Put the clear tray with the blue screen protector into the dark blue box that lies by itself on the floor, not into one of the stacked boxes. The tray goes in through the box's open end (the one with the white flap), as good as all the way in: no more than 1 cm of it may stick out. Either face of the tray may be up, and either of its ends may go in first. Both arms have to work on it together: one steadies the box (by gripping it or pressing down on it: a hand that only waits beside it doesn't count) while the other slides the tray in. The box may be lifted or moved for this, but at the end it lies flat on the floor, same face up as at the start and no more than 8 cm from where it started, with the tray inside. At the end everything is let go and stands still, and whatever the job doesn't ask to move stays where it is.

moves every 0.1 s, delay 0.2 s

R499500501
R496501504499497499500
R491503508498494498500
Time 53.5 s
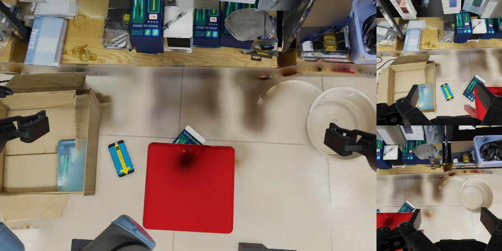C581 R577648278501589546600500498088 L422648282500588548600501498088

R485505513497489497500
R480507517496487496500
R475509521496483495500
R469511524495480494500
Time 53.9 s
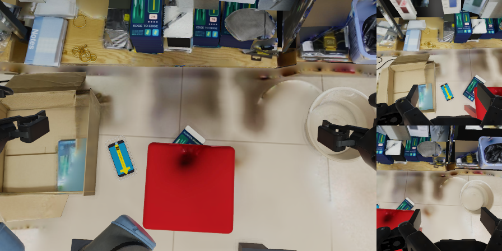C581 R573650282499591542600496509088 L422648282500588548600501498088

R464515527494477494500
R459518529494475494500
R456521530493473494500
R451524531493470493500
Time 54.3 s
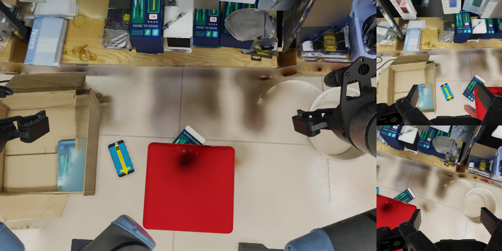C581 R561655291496594535593491536088 L422648282500588548600501498088

R447528531493468493500
R442534530493466494500
R439538528492465495500
R436542527492463495500
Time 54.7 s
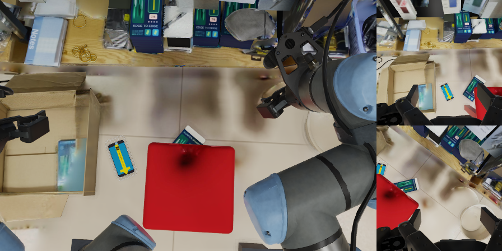C581 R545664301493597525575489565088 L422648282500588548600501498088

R434545524492462495500
R432549520492461496500
R430554516492461497500
R430558512492461499500
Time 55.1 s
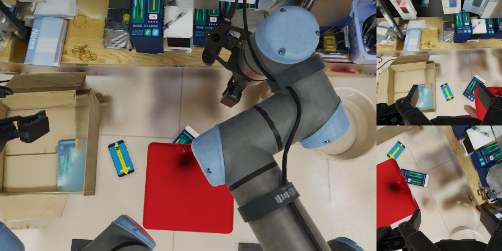C581 R519682312490599509531495595088 L422648282500588548600501498088

R430561508492461500500
R432563503491462500500
R434566498491462501500
R437568494491463502500
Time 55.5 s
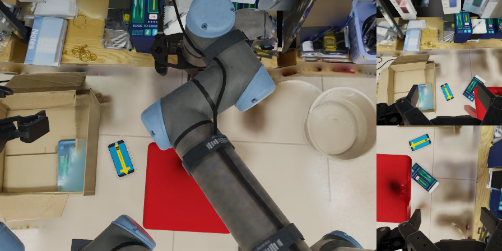C581 R494704316491599493482505598088 L422648282500588548600501498088

R440569489492464503500
R443568486492465503500
R447568482492467504500
R452567480491469504500
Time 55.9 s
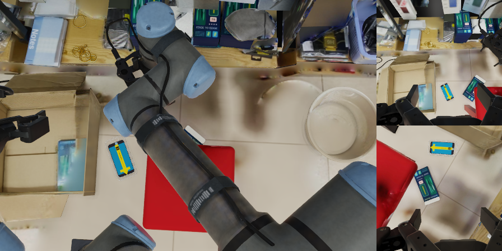C581 R472728313494598479440514579088 L422648282500588548600501498088

R457565477491471505500
R462562477492473505500
R466558476493475505500
R471554477493477505500
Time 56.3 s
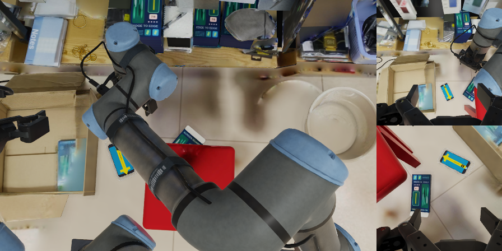C581 R456752305499594467415516550088 L422648282500588548600501498088

R475548478493480504500
R480543479494482504500
R484536481495486503500
R488529485496488503500
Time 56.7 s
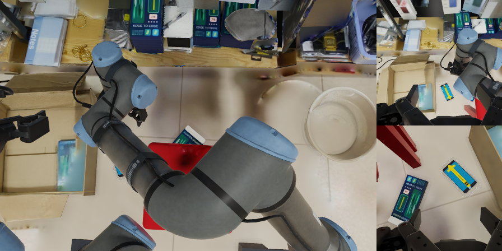C581 R446770297503591459404514524088 L422648282500588548600501498088

R491521490497492502500
R494513494498495502500
R497506497
R498502499
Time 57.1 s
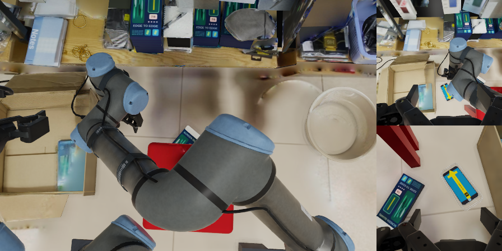C581 R443778293506590456402512512088 L422648282500588548600501498088

hold
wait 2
R497509495499497501500
R490532481496488503500
R483562463491477507500
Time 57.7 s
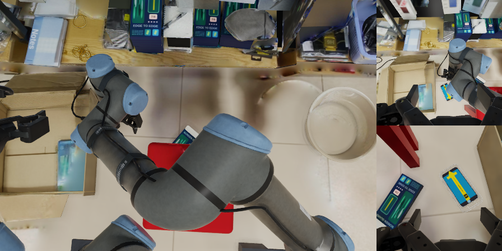C581 R442779292505590456401511511088 L422648282500588548600501498088

R481585447487469510500
R486591441486467511500
R492581445487471510500
R497556461491480507500
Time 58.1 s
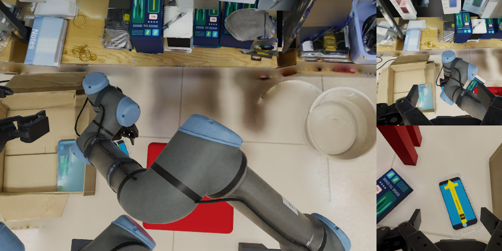C581 R436805276512584447403500477088 L422648282500588548600501498088

R499527481496491503500
R500507495
hold
hold
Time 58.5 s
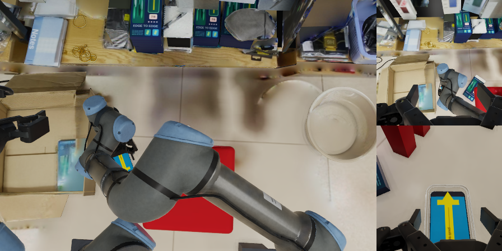C581 R435819266517581443408492461088 L422648282500588548600501498088

hold
R500502501
R500505501
R500505501
R500506500
R500506501
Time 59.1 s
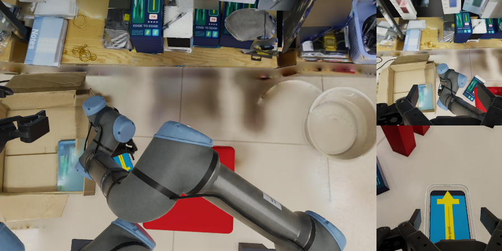C581 R435821266517581443408492461088 L422648282500588548600501498088

R500507501
R500506501
R500506500
R500505501
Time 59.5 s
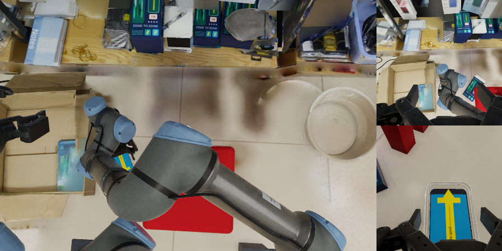C581 R435822266517581443408492461088 L422648282500588548600501498088

R500505501
R500504501
R500505500
R500503500
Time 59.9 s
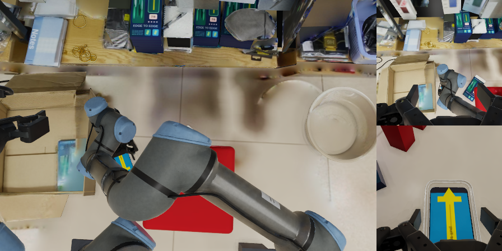C581 R435824266517581443408492461088 L422648282500588548600501498088

R499502500
R498501500
R498501500
R498501499
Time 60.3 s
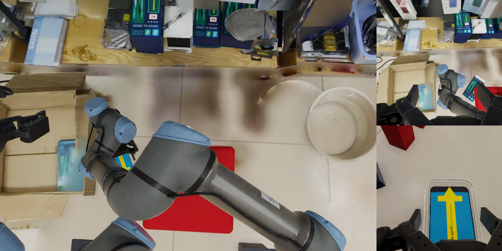C581 R435825266517581444408492461088 L422648282500588548600501498088

R498501499
R498501499
R499501499500500499500
R499502499500501498500
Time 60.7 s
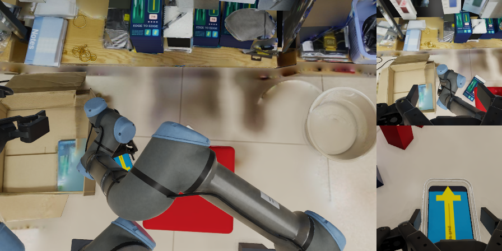C581 R434825266517581444408492461088 L422648282500588548600501498088

hold
hold
hold
hold
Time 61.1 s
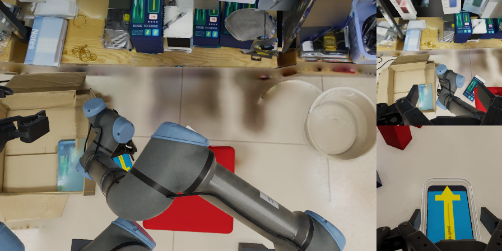C581 R434825266517581443408493462088 L422648282500588548600501498088

L511503512501505499500
L540511538504517498500
L573520558506528497500
L575521551505526497500
L544512525502514498500
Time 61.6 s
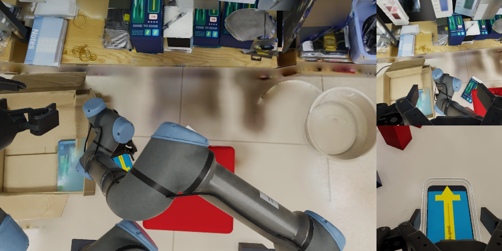C581 R434825266518581443408493462088 L434651293511585551598499481088

L512504506500504499500
hold
hold
hold
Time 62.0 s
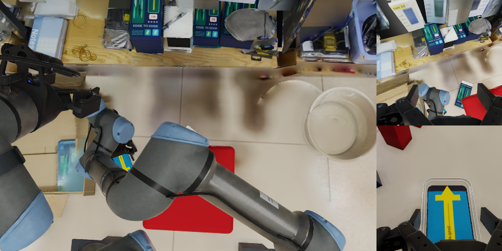C581 R434825266518581443408493462088 L445654299519584550595498469088

hold
R500500500501500499500
R500501500502500497500
R499502499502500496500
R499502500501501497500
R499502499501501497500
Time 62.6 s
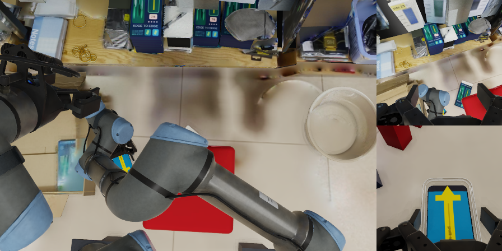C581 R434826266520581445408497462088 L445654299519584550595498469088

R500502500502501497500
hold
hold
hold
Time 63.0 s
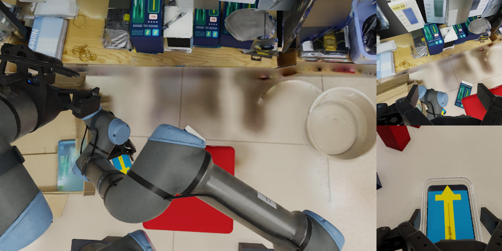C581 R434827266522581446407501463088 L445654299519584550595498469088

hold
R500500500500500500460
R500499500500500500460
R500499500499500500460
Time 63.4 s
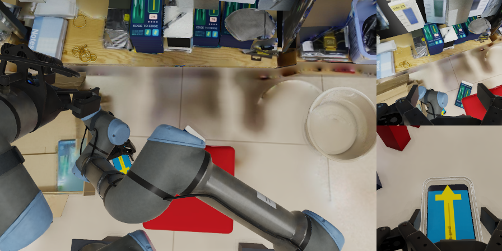C581 R434827266522581446407501463087 L445654299519584550595498469088

R500498500500500500460
R499498500500500500460
R500498500500500500460
R500493500
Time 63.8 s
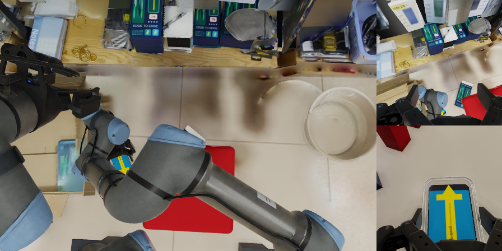C581 R434826266522581446407501463083 L445654299519584550595498469088

R501488500
R511477515500507502490
R521471529501514504490
R528466540501519506490
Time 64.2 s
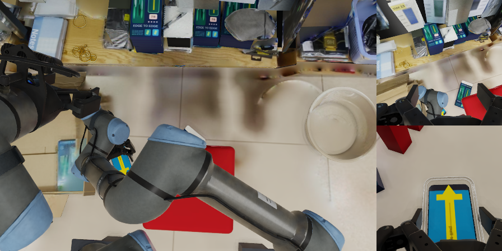C581 R435823266521581445407500464083 L445654299519584550595498469088

R527466539501519507490
R527466539500519507490
R527466539500519506490
R527466539500519506490
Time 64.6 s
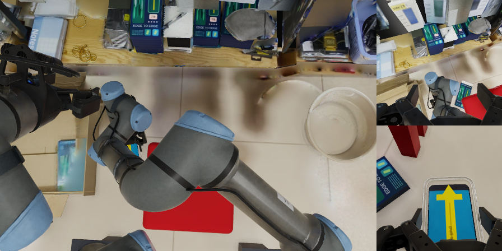C581 R445811280501582443401493487083 L445654299519584550595498469088

R527466540501519506490
R527466540501519506490
R527466540500519506490
R527465540500519506490
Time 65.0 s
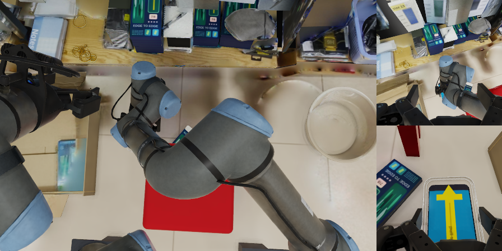C581 R455800295482582446402485511083 L445654299519584550595498469088

R528465540500519507490
R528466540501519506490
R528466539501519506490
R528466540501520506490
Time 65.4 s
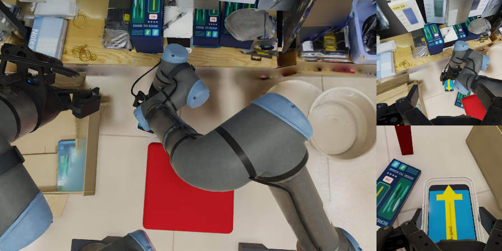C581 R466788309463580453409478534083 L445654299519584550595498469088

R528466540500519507490
R518478526500512504490
R507489511500505502490
R499498500
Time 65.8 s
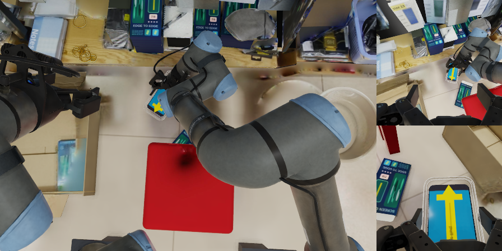C581 R476777322448577463420471553083 L445654299519584550595498469088

hold
hold
hold
hold
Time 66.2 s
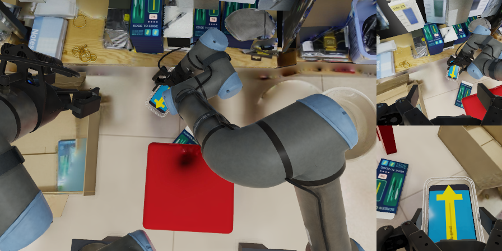C581 R476776322448577464421471553083 L445654299519584550595498469088

R526528501497502495490
R586590495491506484490
R581585495492506485490
R608606478488506482490
R587581473489504486490
R575569475490504488490
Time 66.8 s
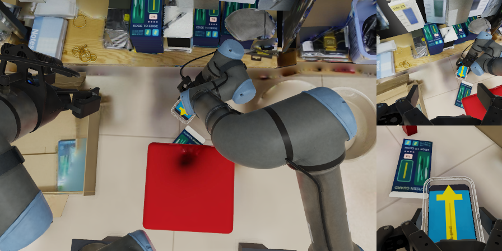C581 R500801320457581460421488560083 L445654299519584550595498469088

R520519493497501496490
hold
hold
hold
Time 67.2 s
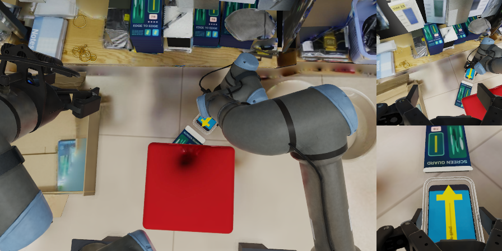C581 R519819313465581453422502563083 L445654299519584550595498469088

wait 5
L499503502
L497511509499500499500
L494525518498500497500
L493540528496500495500
L492555534495500494500
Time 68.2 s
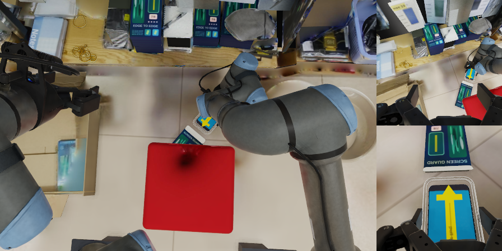C581 R519819313465581453422502563083 L444658302519585550595497469088

L492569538493500493500
L493584537492501491500
L496596534491501490500
L501607528491501490500
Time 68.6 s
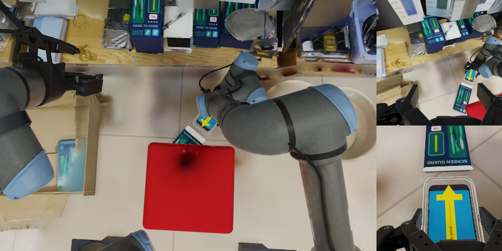C581 R519819313465581453422502563083 L441680315527586543594486469088

L507615520490500490500
L514621509489500489500
L520624497488499488500
L526623485488499488500
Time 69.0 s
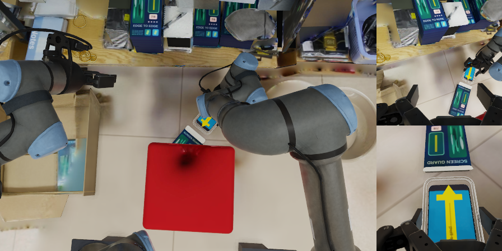C581 R519819313465581453422502563083 L443721323538587532591471471088

L533620472488499488500
L538612461489499489500
L541603451489499489500
L543591444489499489500
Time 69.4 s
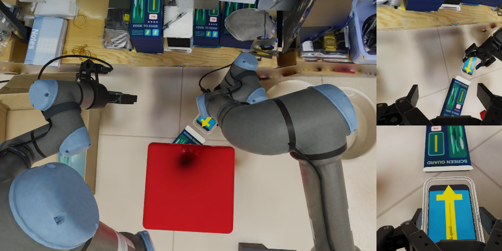C581 R519819313465581453422502563083 L453764315550584520586454478088

L544580439489499490500
L544567438489499491500
L541554439490499492500
L537542443491499492500
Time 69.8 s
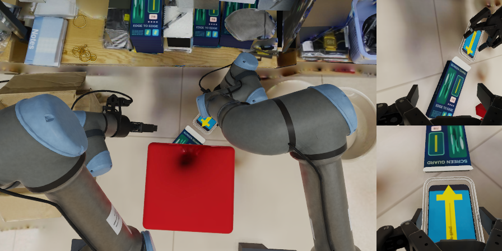C581 R519819313465581453422502563083 L468795294560580509580442487088

L533532449493499494500
L527524458494499495500
L520515468495499496500
L512508480497499497500
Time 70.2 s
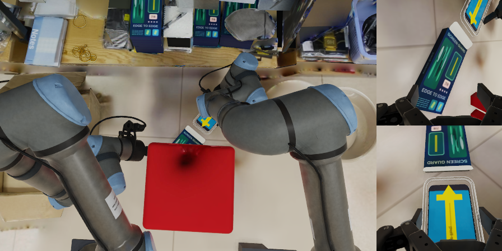C581 R519819313465581453422502563083 L479808275566575502575434494088

L506503491
L502501497
hold
hold
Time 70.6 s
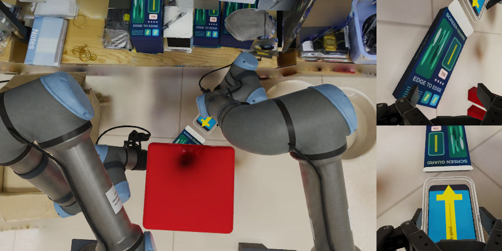C581 R519819313465581453422502563083 L482810270568574501574432496088

hold
L501504500500500500460
L501507500500500500460
L501507501500500500460
L501506501500500500460
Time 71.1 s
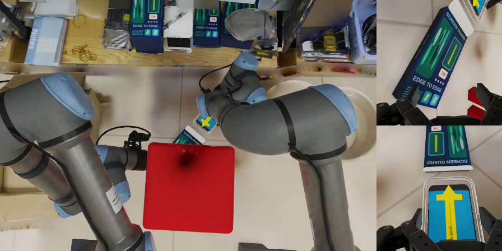C581 R519819313465581453422502563083 L482811270568574501574432496070

L502506501500500500460
L502507501500500500460
L502507501500500500472
L501506501500500500487
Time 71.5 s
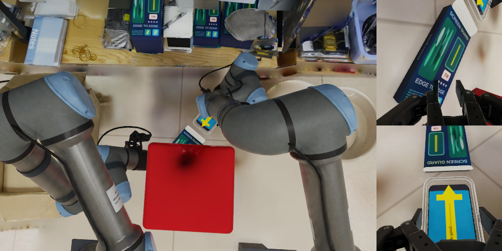C581 R519819313465581453422502563083 L483813270568574501574432496014

L501506500
L501505500
L501505500
L501504501
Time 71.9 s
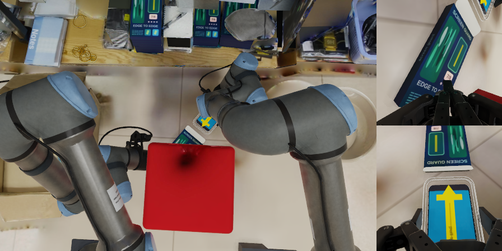C581 R519819313465581453422502563083 L483815270568574501574432496001

L501504501
L501504501
L501503500
L500503500
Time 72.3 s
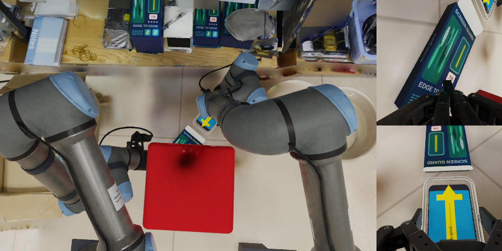C581 R519819313465581453422502563083 L483817270568574501574432496001

L500502500
L500503501
L500502501
L500503501
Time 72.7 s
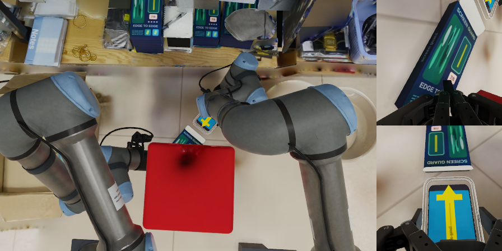C581 R519819313465581453422502563083 L483818270568574501574432496001

L500503500
L500503500
L500503500
L500503501
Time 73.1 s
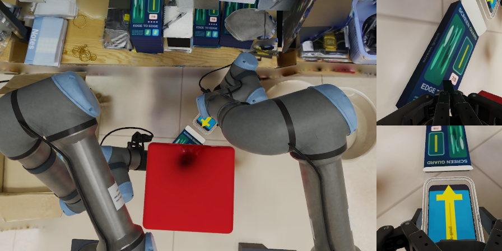C581 R519819313465581453422502563083 L483819270568574501574432496001

L500503501
L500502501
hold
hold
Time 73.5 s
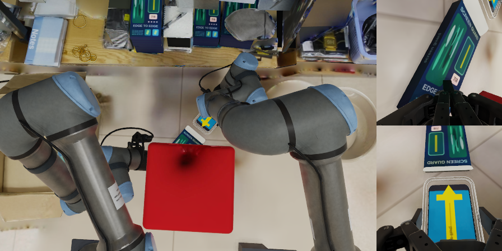C581 R519819313465581453422502563083 L483819270568574501574432496001

hold
R499503498
R497507497
R496510495
R496510495
R496508495
R495508494501500501490
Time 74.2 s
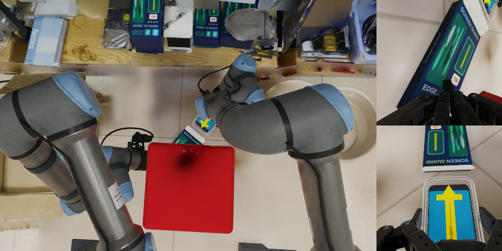C581 R518822312465581453422502563083 L483819270568574501574432496001

R495508493
R495508493
R495505492
R494502492
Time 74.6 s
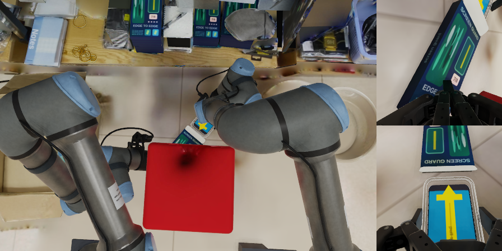C581 R516825310464581454422501563083 L483819270568574501574432496001

R494500491
R493499492
R493499492
R493499493
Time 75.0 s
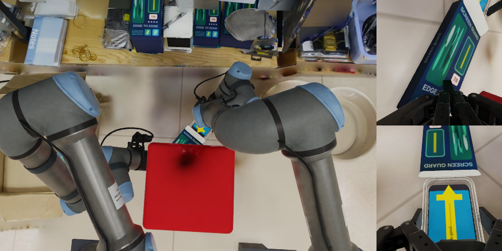C581 R514826307464581454422501563083 L483819270568574501574432496001

R494499493
R494499492
R493499492
R493499492
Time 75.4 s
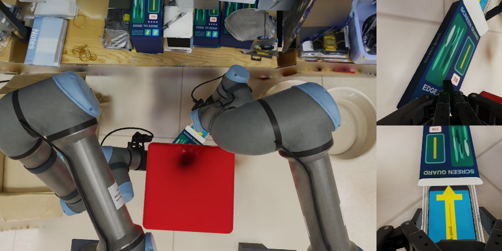C581 R512826305464581454422501563083 L483819270568574501574432496001

R493499493
R494499493
R495499496
R498499498500500500514
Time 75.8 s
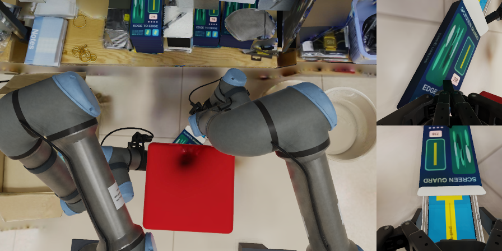C581 R509826302464581454422501563083 L483819270568574501574432496001

R499498500500500500505
R500498500500500500505
R499498501
R500499501
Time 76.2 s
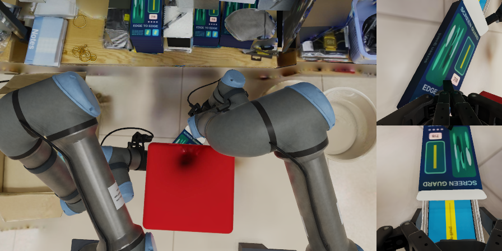C581 R509826301464581454422501563088 L483819270568574501574432496001

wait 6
R500493500
R501486501
R502481501
R503481501
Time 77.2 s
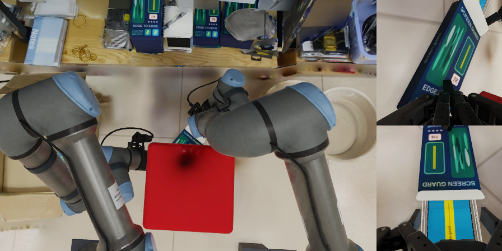C581 R509824302464581454422501563088 L484819270568574501574432496001

R502488500
R501495500
hold
hold
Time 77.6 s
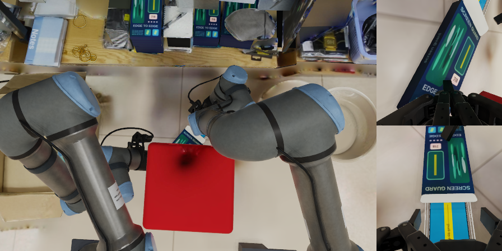C581 R509818302464581454422501563088 L484819270568574501574432496001

R502499502497507497500
R504498504494514495500
R506497507491519493500
R506496507491518493500
R506497507491518493500
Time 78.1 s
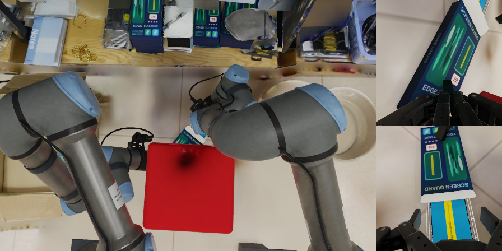C581 R510818304462580454431509572088 L484819270568574501574432496001

R506497506492518493500
R505497508492518493500
R505497507492518493500
R505497508492518493500
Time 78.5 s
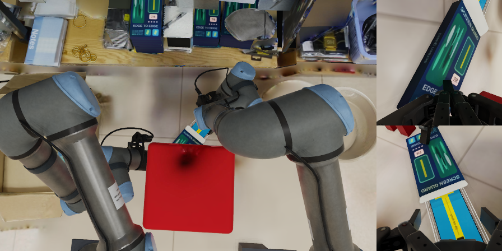C581 R513816306459579455451522584088 L484819270568574501574432496001

R506498506492519493500
R506499507492518492500
R505500507493518492500
R505501507495518491500
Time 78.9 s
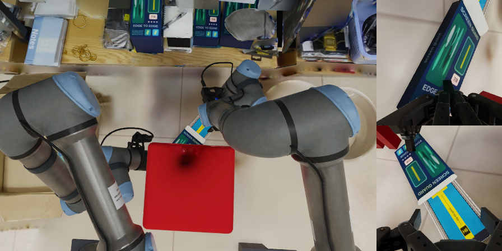C581 R515815309455578457474535590088 L484819270568574501574432496001

R506502507497518489500
R507502506497517488500
R506502507498517487500
R505503507498517487500
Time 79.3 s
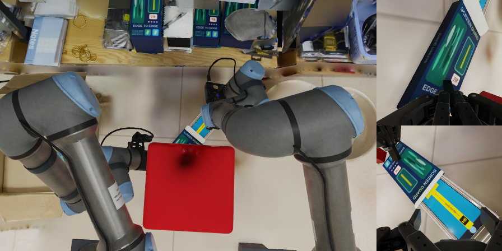C581 R517816312457582462499542591088 L484819270568574501574432496001

R505503507498517487500
R506503507498517488500
R506504506498517488500
R506504506498517488500
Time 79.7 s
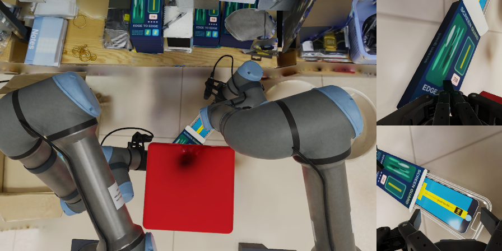C581 R519817315462587468525542587088 L484819270568574501574432496001

R506504507498517487500
R506503507498517487500
R506504507498517487500
R503505503498510493500
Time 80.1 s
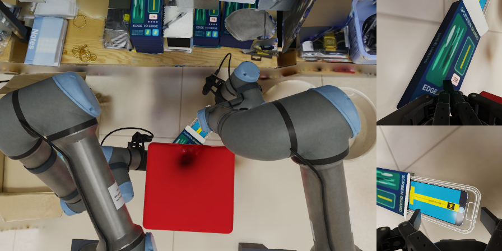C581 R522818317471592473549539578088 L484819270568574501574432496001

R500507501499504497500
R499509499
R499510498499500501500
R499510499
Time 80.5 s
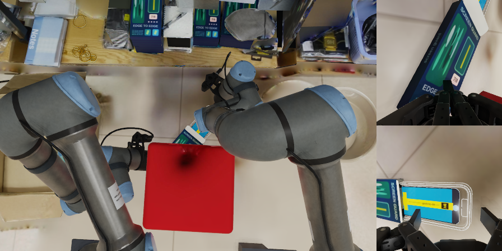C581 R523820318474593474558537572088 L484819270568574501574432496001

R499509498
R496505494497500501500
R493501490494500503500
R490498487492500504500
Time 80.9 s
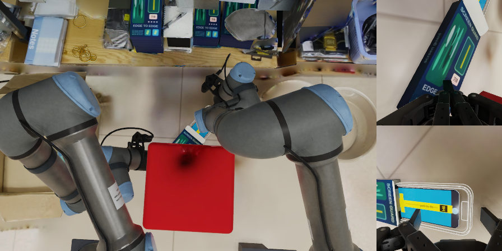C581 R522823317473592473558538572088 L484819270568574501574432496001

R491498487492499504500
R491498487493499503500
R491498487494499503500
R490499487494500503500
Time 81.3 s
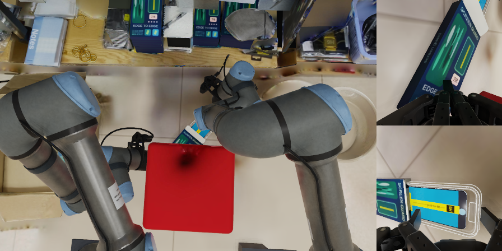C581 R519822313469588464555547569088 L484819270568574501574432496001

R490499487494500503500
R490499487494500502500
R490498487495500502500
R490499487495500503500
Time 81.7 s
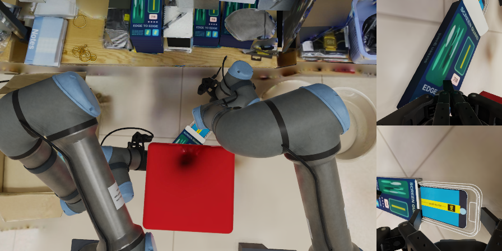C581 R515821309466584458553554565088 L484819270568574501574432496001

R490499487495500503500
R491499486494499503500
R490498487494499502500
R490499487494499502500
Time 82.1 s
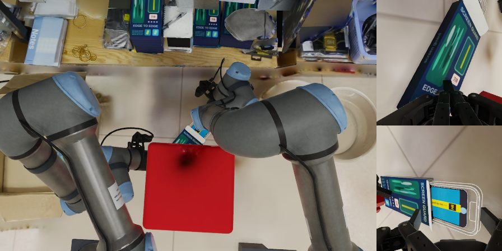C581 R512820305463580453551560562088 L484819270568574501574432496001

R490499486494499501500
R491499487494499501500
R490499487494499501500
R490499487494499501500
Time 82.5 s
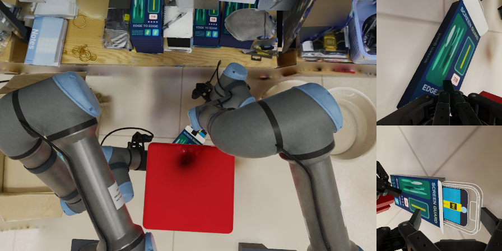C581 R508819300462576447549565558088 L484819270568574501574432496001

R490499487494499500500
R491499487494499500500
R490499487494499500500
R492500489495499499500
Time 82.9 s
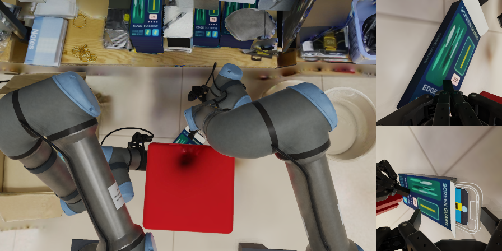C581 R505818296462572441548569553088 L484819270568574501574432496001

R493500491497499498500
R495501493498499498500
R495501492498498498500
R495500493497498498500
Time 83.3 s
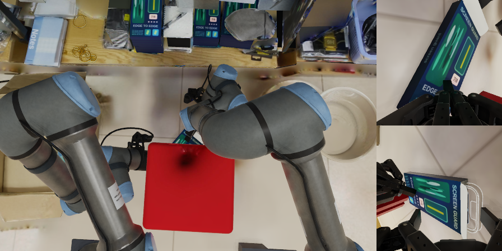C581 R502818293464569438548571551088 L484819270568574501574432496001

R494500493497498497500
R495500493497499498500
R495501492498499498500
R495501492498499498500
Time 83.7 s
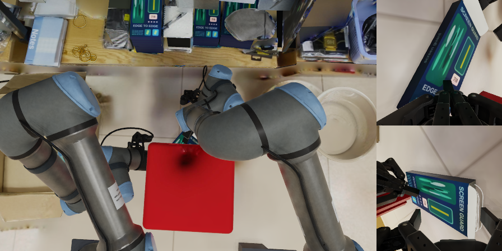C581 R500818291467568434549572550088 L484819270568574501574432496001

R494501492498499497500
R497501494498499498500
R499501497
R504497505
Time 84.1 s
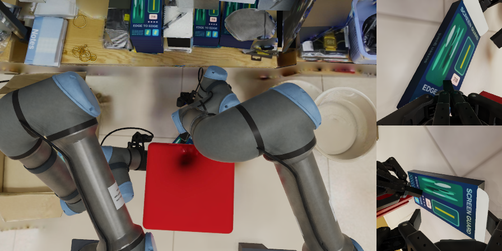C581 R498818289470567433551571549088 L484819270568574501574432496001

R507493512
R509489517
R509488518
R509488517
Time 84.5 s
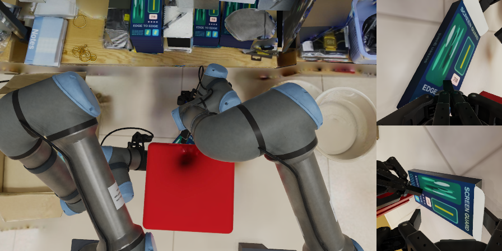C581 R500816292470567432550572548088 L484819270568574501574432496000

R509488518
R509488518
R509488518
R506493511
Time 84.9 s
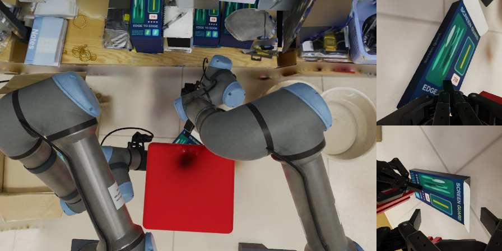C581 R504811298470567432550572548088 L484819270568574501574432496000

R502497505
hold
hold
hold
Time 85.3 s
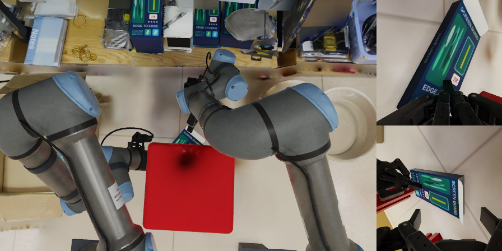C581 R505810301470567432550572548088 L484819270568574501573432496000

hold
R504484500 L491488497
R508467500 L482475494
R511454499 L474463492500500501540
R511455499 L474463493500501501540
R511455499 L474463493500500500540
R511455500 L475464493500500500540
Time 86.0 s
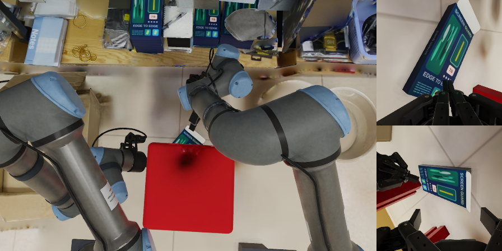C581 R508796301470567432550572548088 L476809268567574500574433496016

R511455500 L475464492500500500540
R511455500 L475464493501501501540
R508472499 L481474495501500500534
R504488499 L489485497500500500522
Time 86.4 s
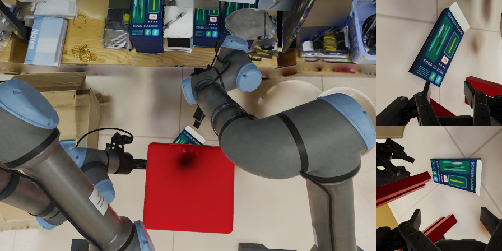C581 R512780301470567432550572548088 L467796266567574500574433496066

L495494498500500500509
L496494498
L496494499
L497494499
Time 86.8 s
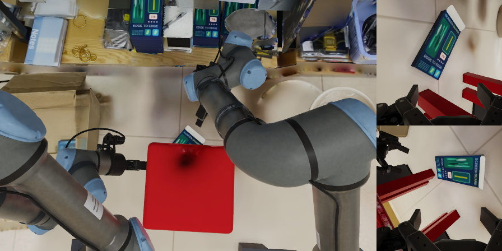C581 R513777301470567432550572548088 L464792265567574501574433496088

L497495499
L497496499
L497497499
L498497499
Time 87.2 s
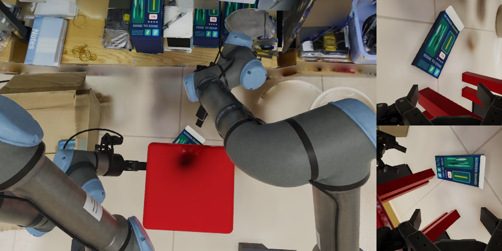C581 R513777301470567432550572548088 L463790264567574501574433496088

L498497499
L498497500
L498497500
L498497499
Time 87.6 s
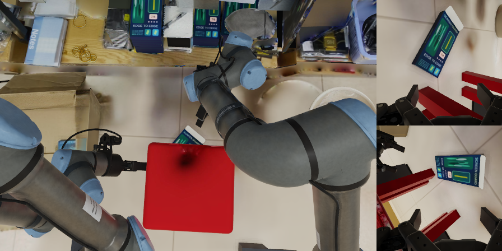C581 R513777301470567432550572548088 L462789264567574501574433496088

L498497499
L498497499
L498497500
L498497499
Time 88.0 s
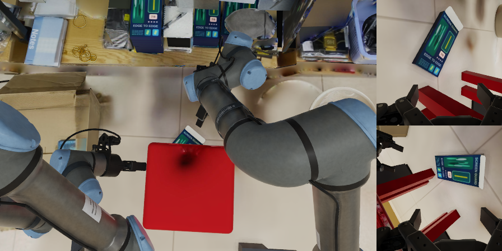C581 R513777301470567432550572548088 L462788264567574501574433496088

L498498499
L498498499
L498498500
L499498500
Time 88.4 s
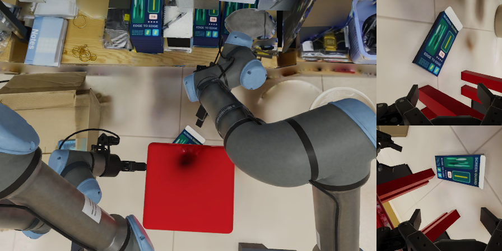C581 R513777301470567432550572548088 L461788264567574501574433496088

hold
hold
hold
hold
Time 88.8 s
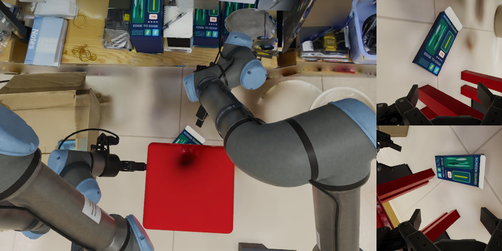C581 R513777301470567432550572548088 L461787264567574501574433496088

hold
hold
hold
hold
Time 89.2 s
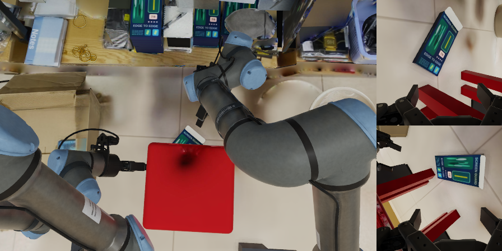C581 R513777301470567432550572548088 L461787264567574501574433496088

hold
hold
hold
hold
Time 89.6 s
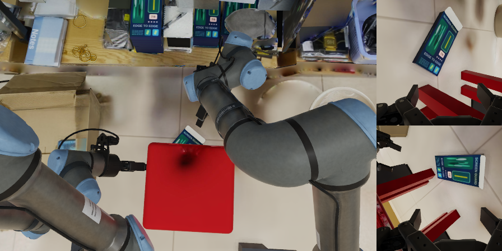C581 R513777301470567432550572548088 L461787264567574501574433496088

hold
hold
hold
hold
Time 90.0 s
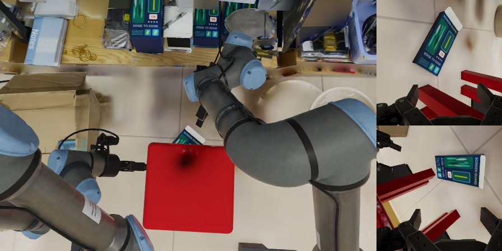C581 R513777301470567432550572548088 L461787264567574501574433496088

done
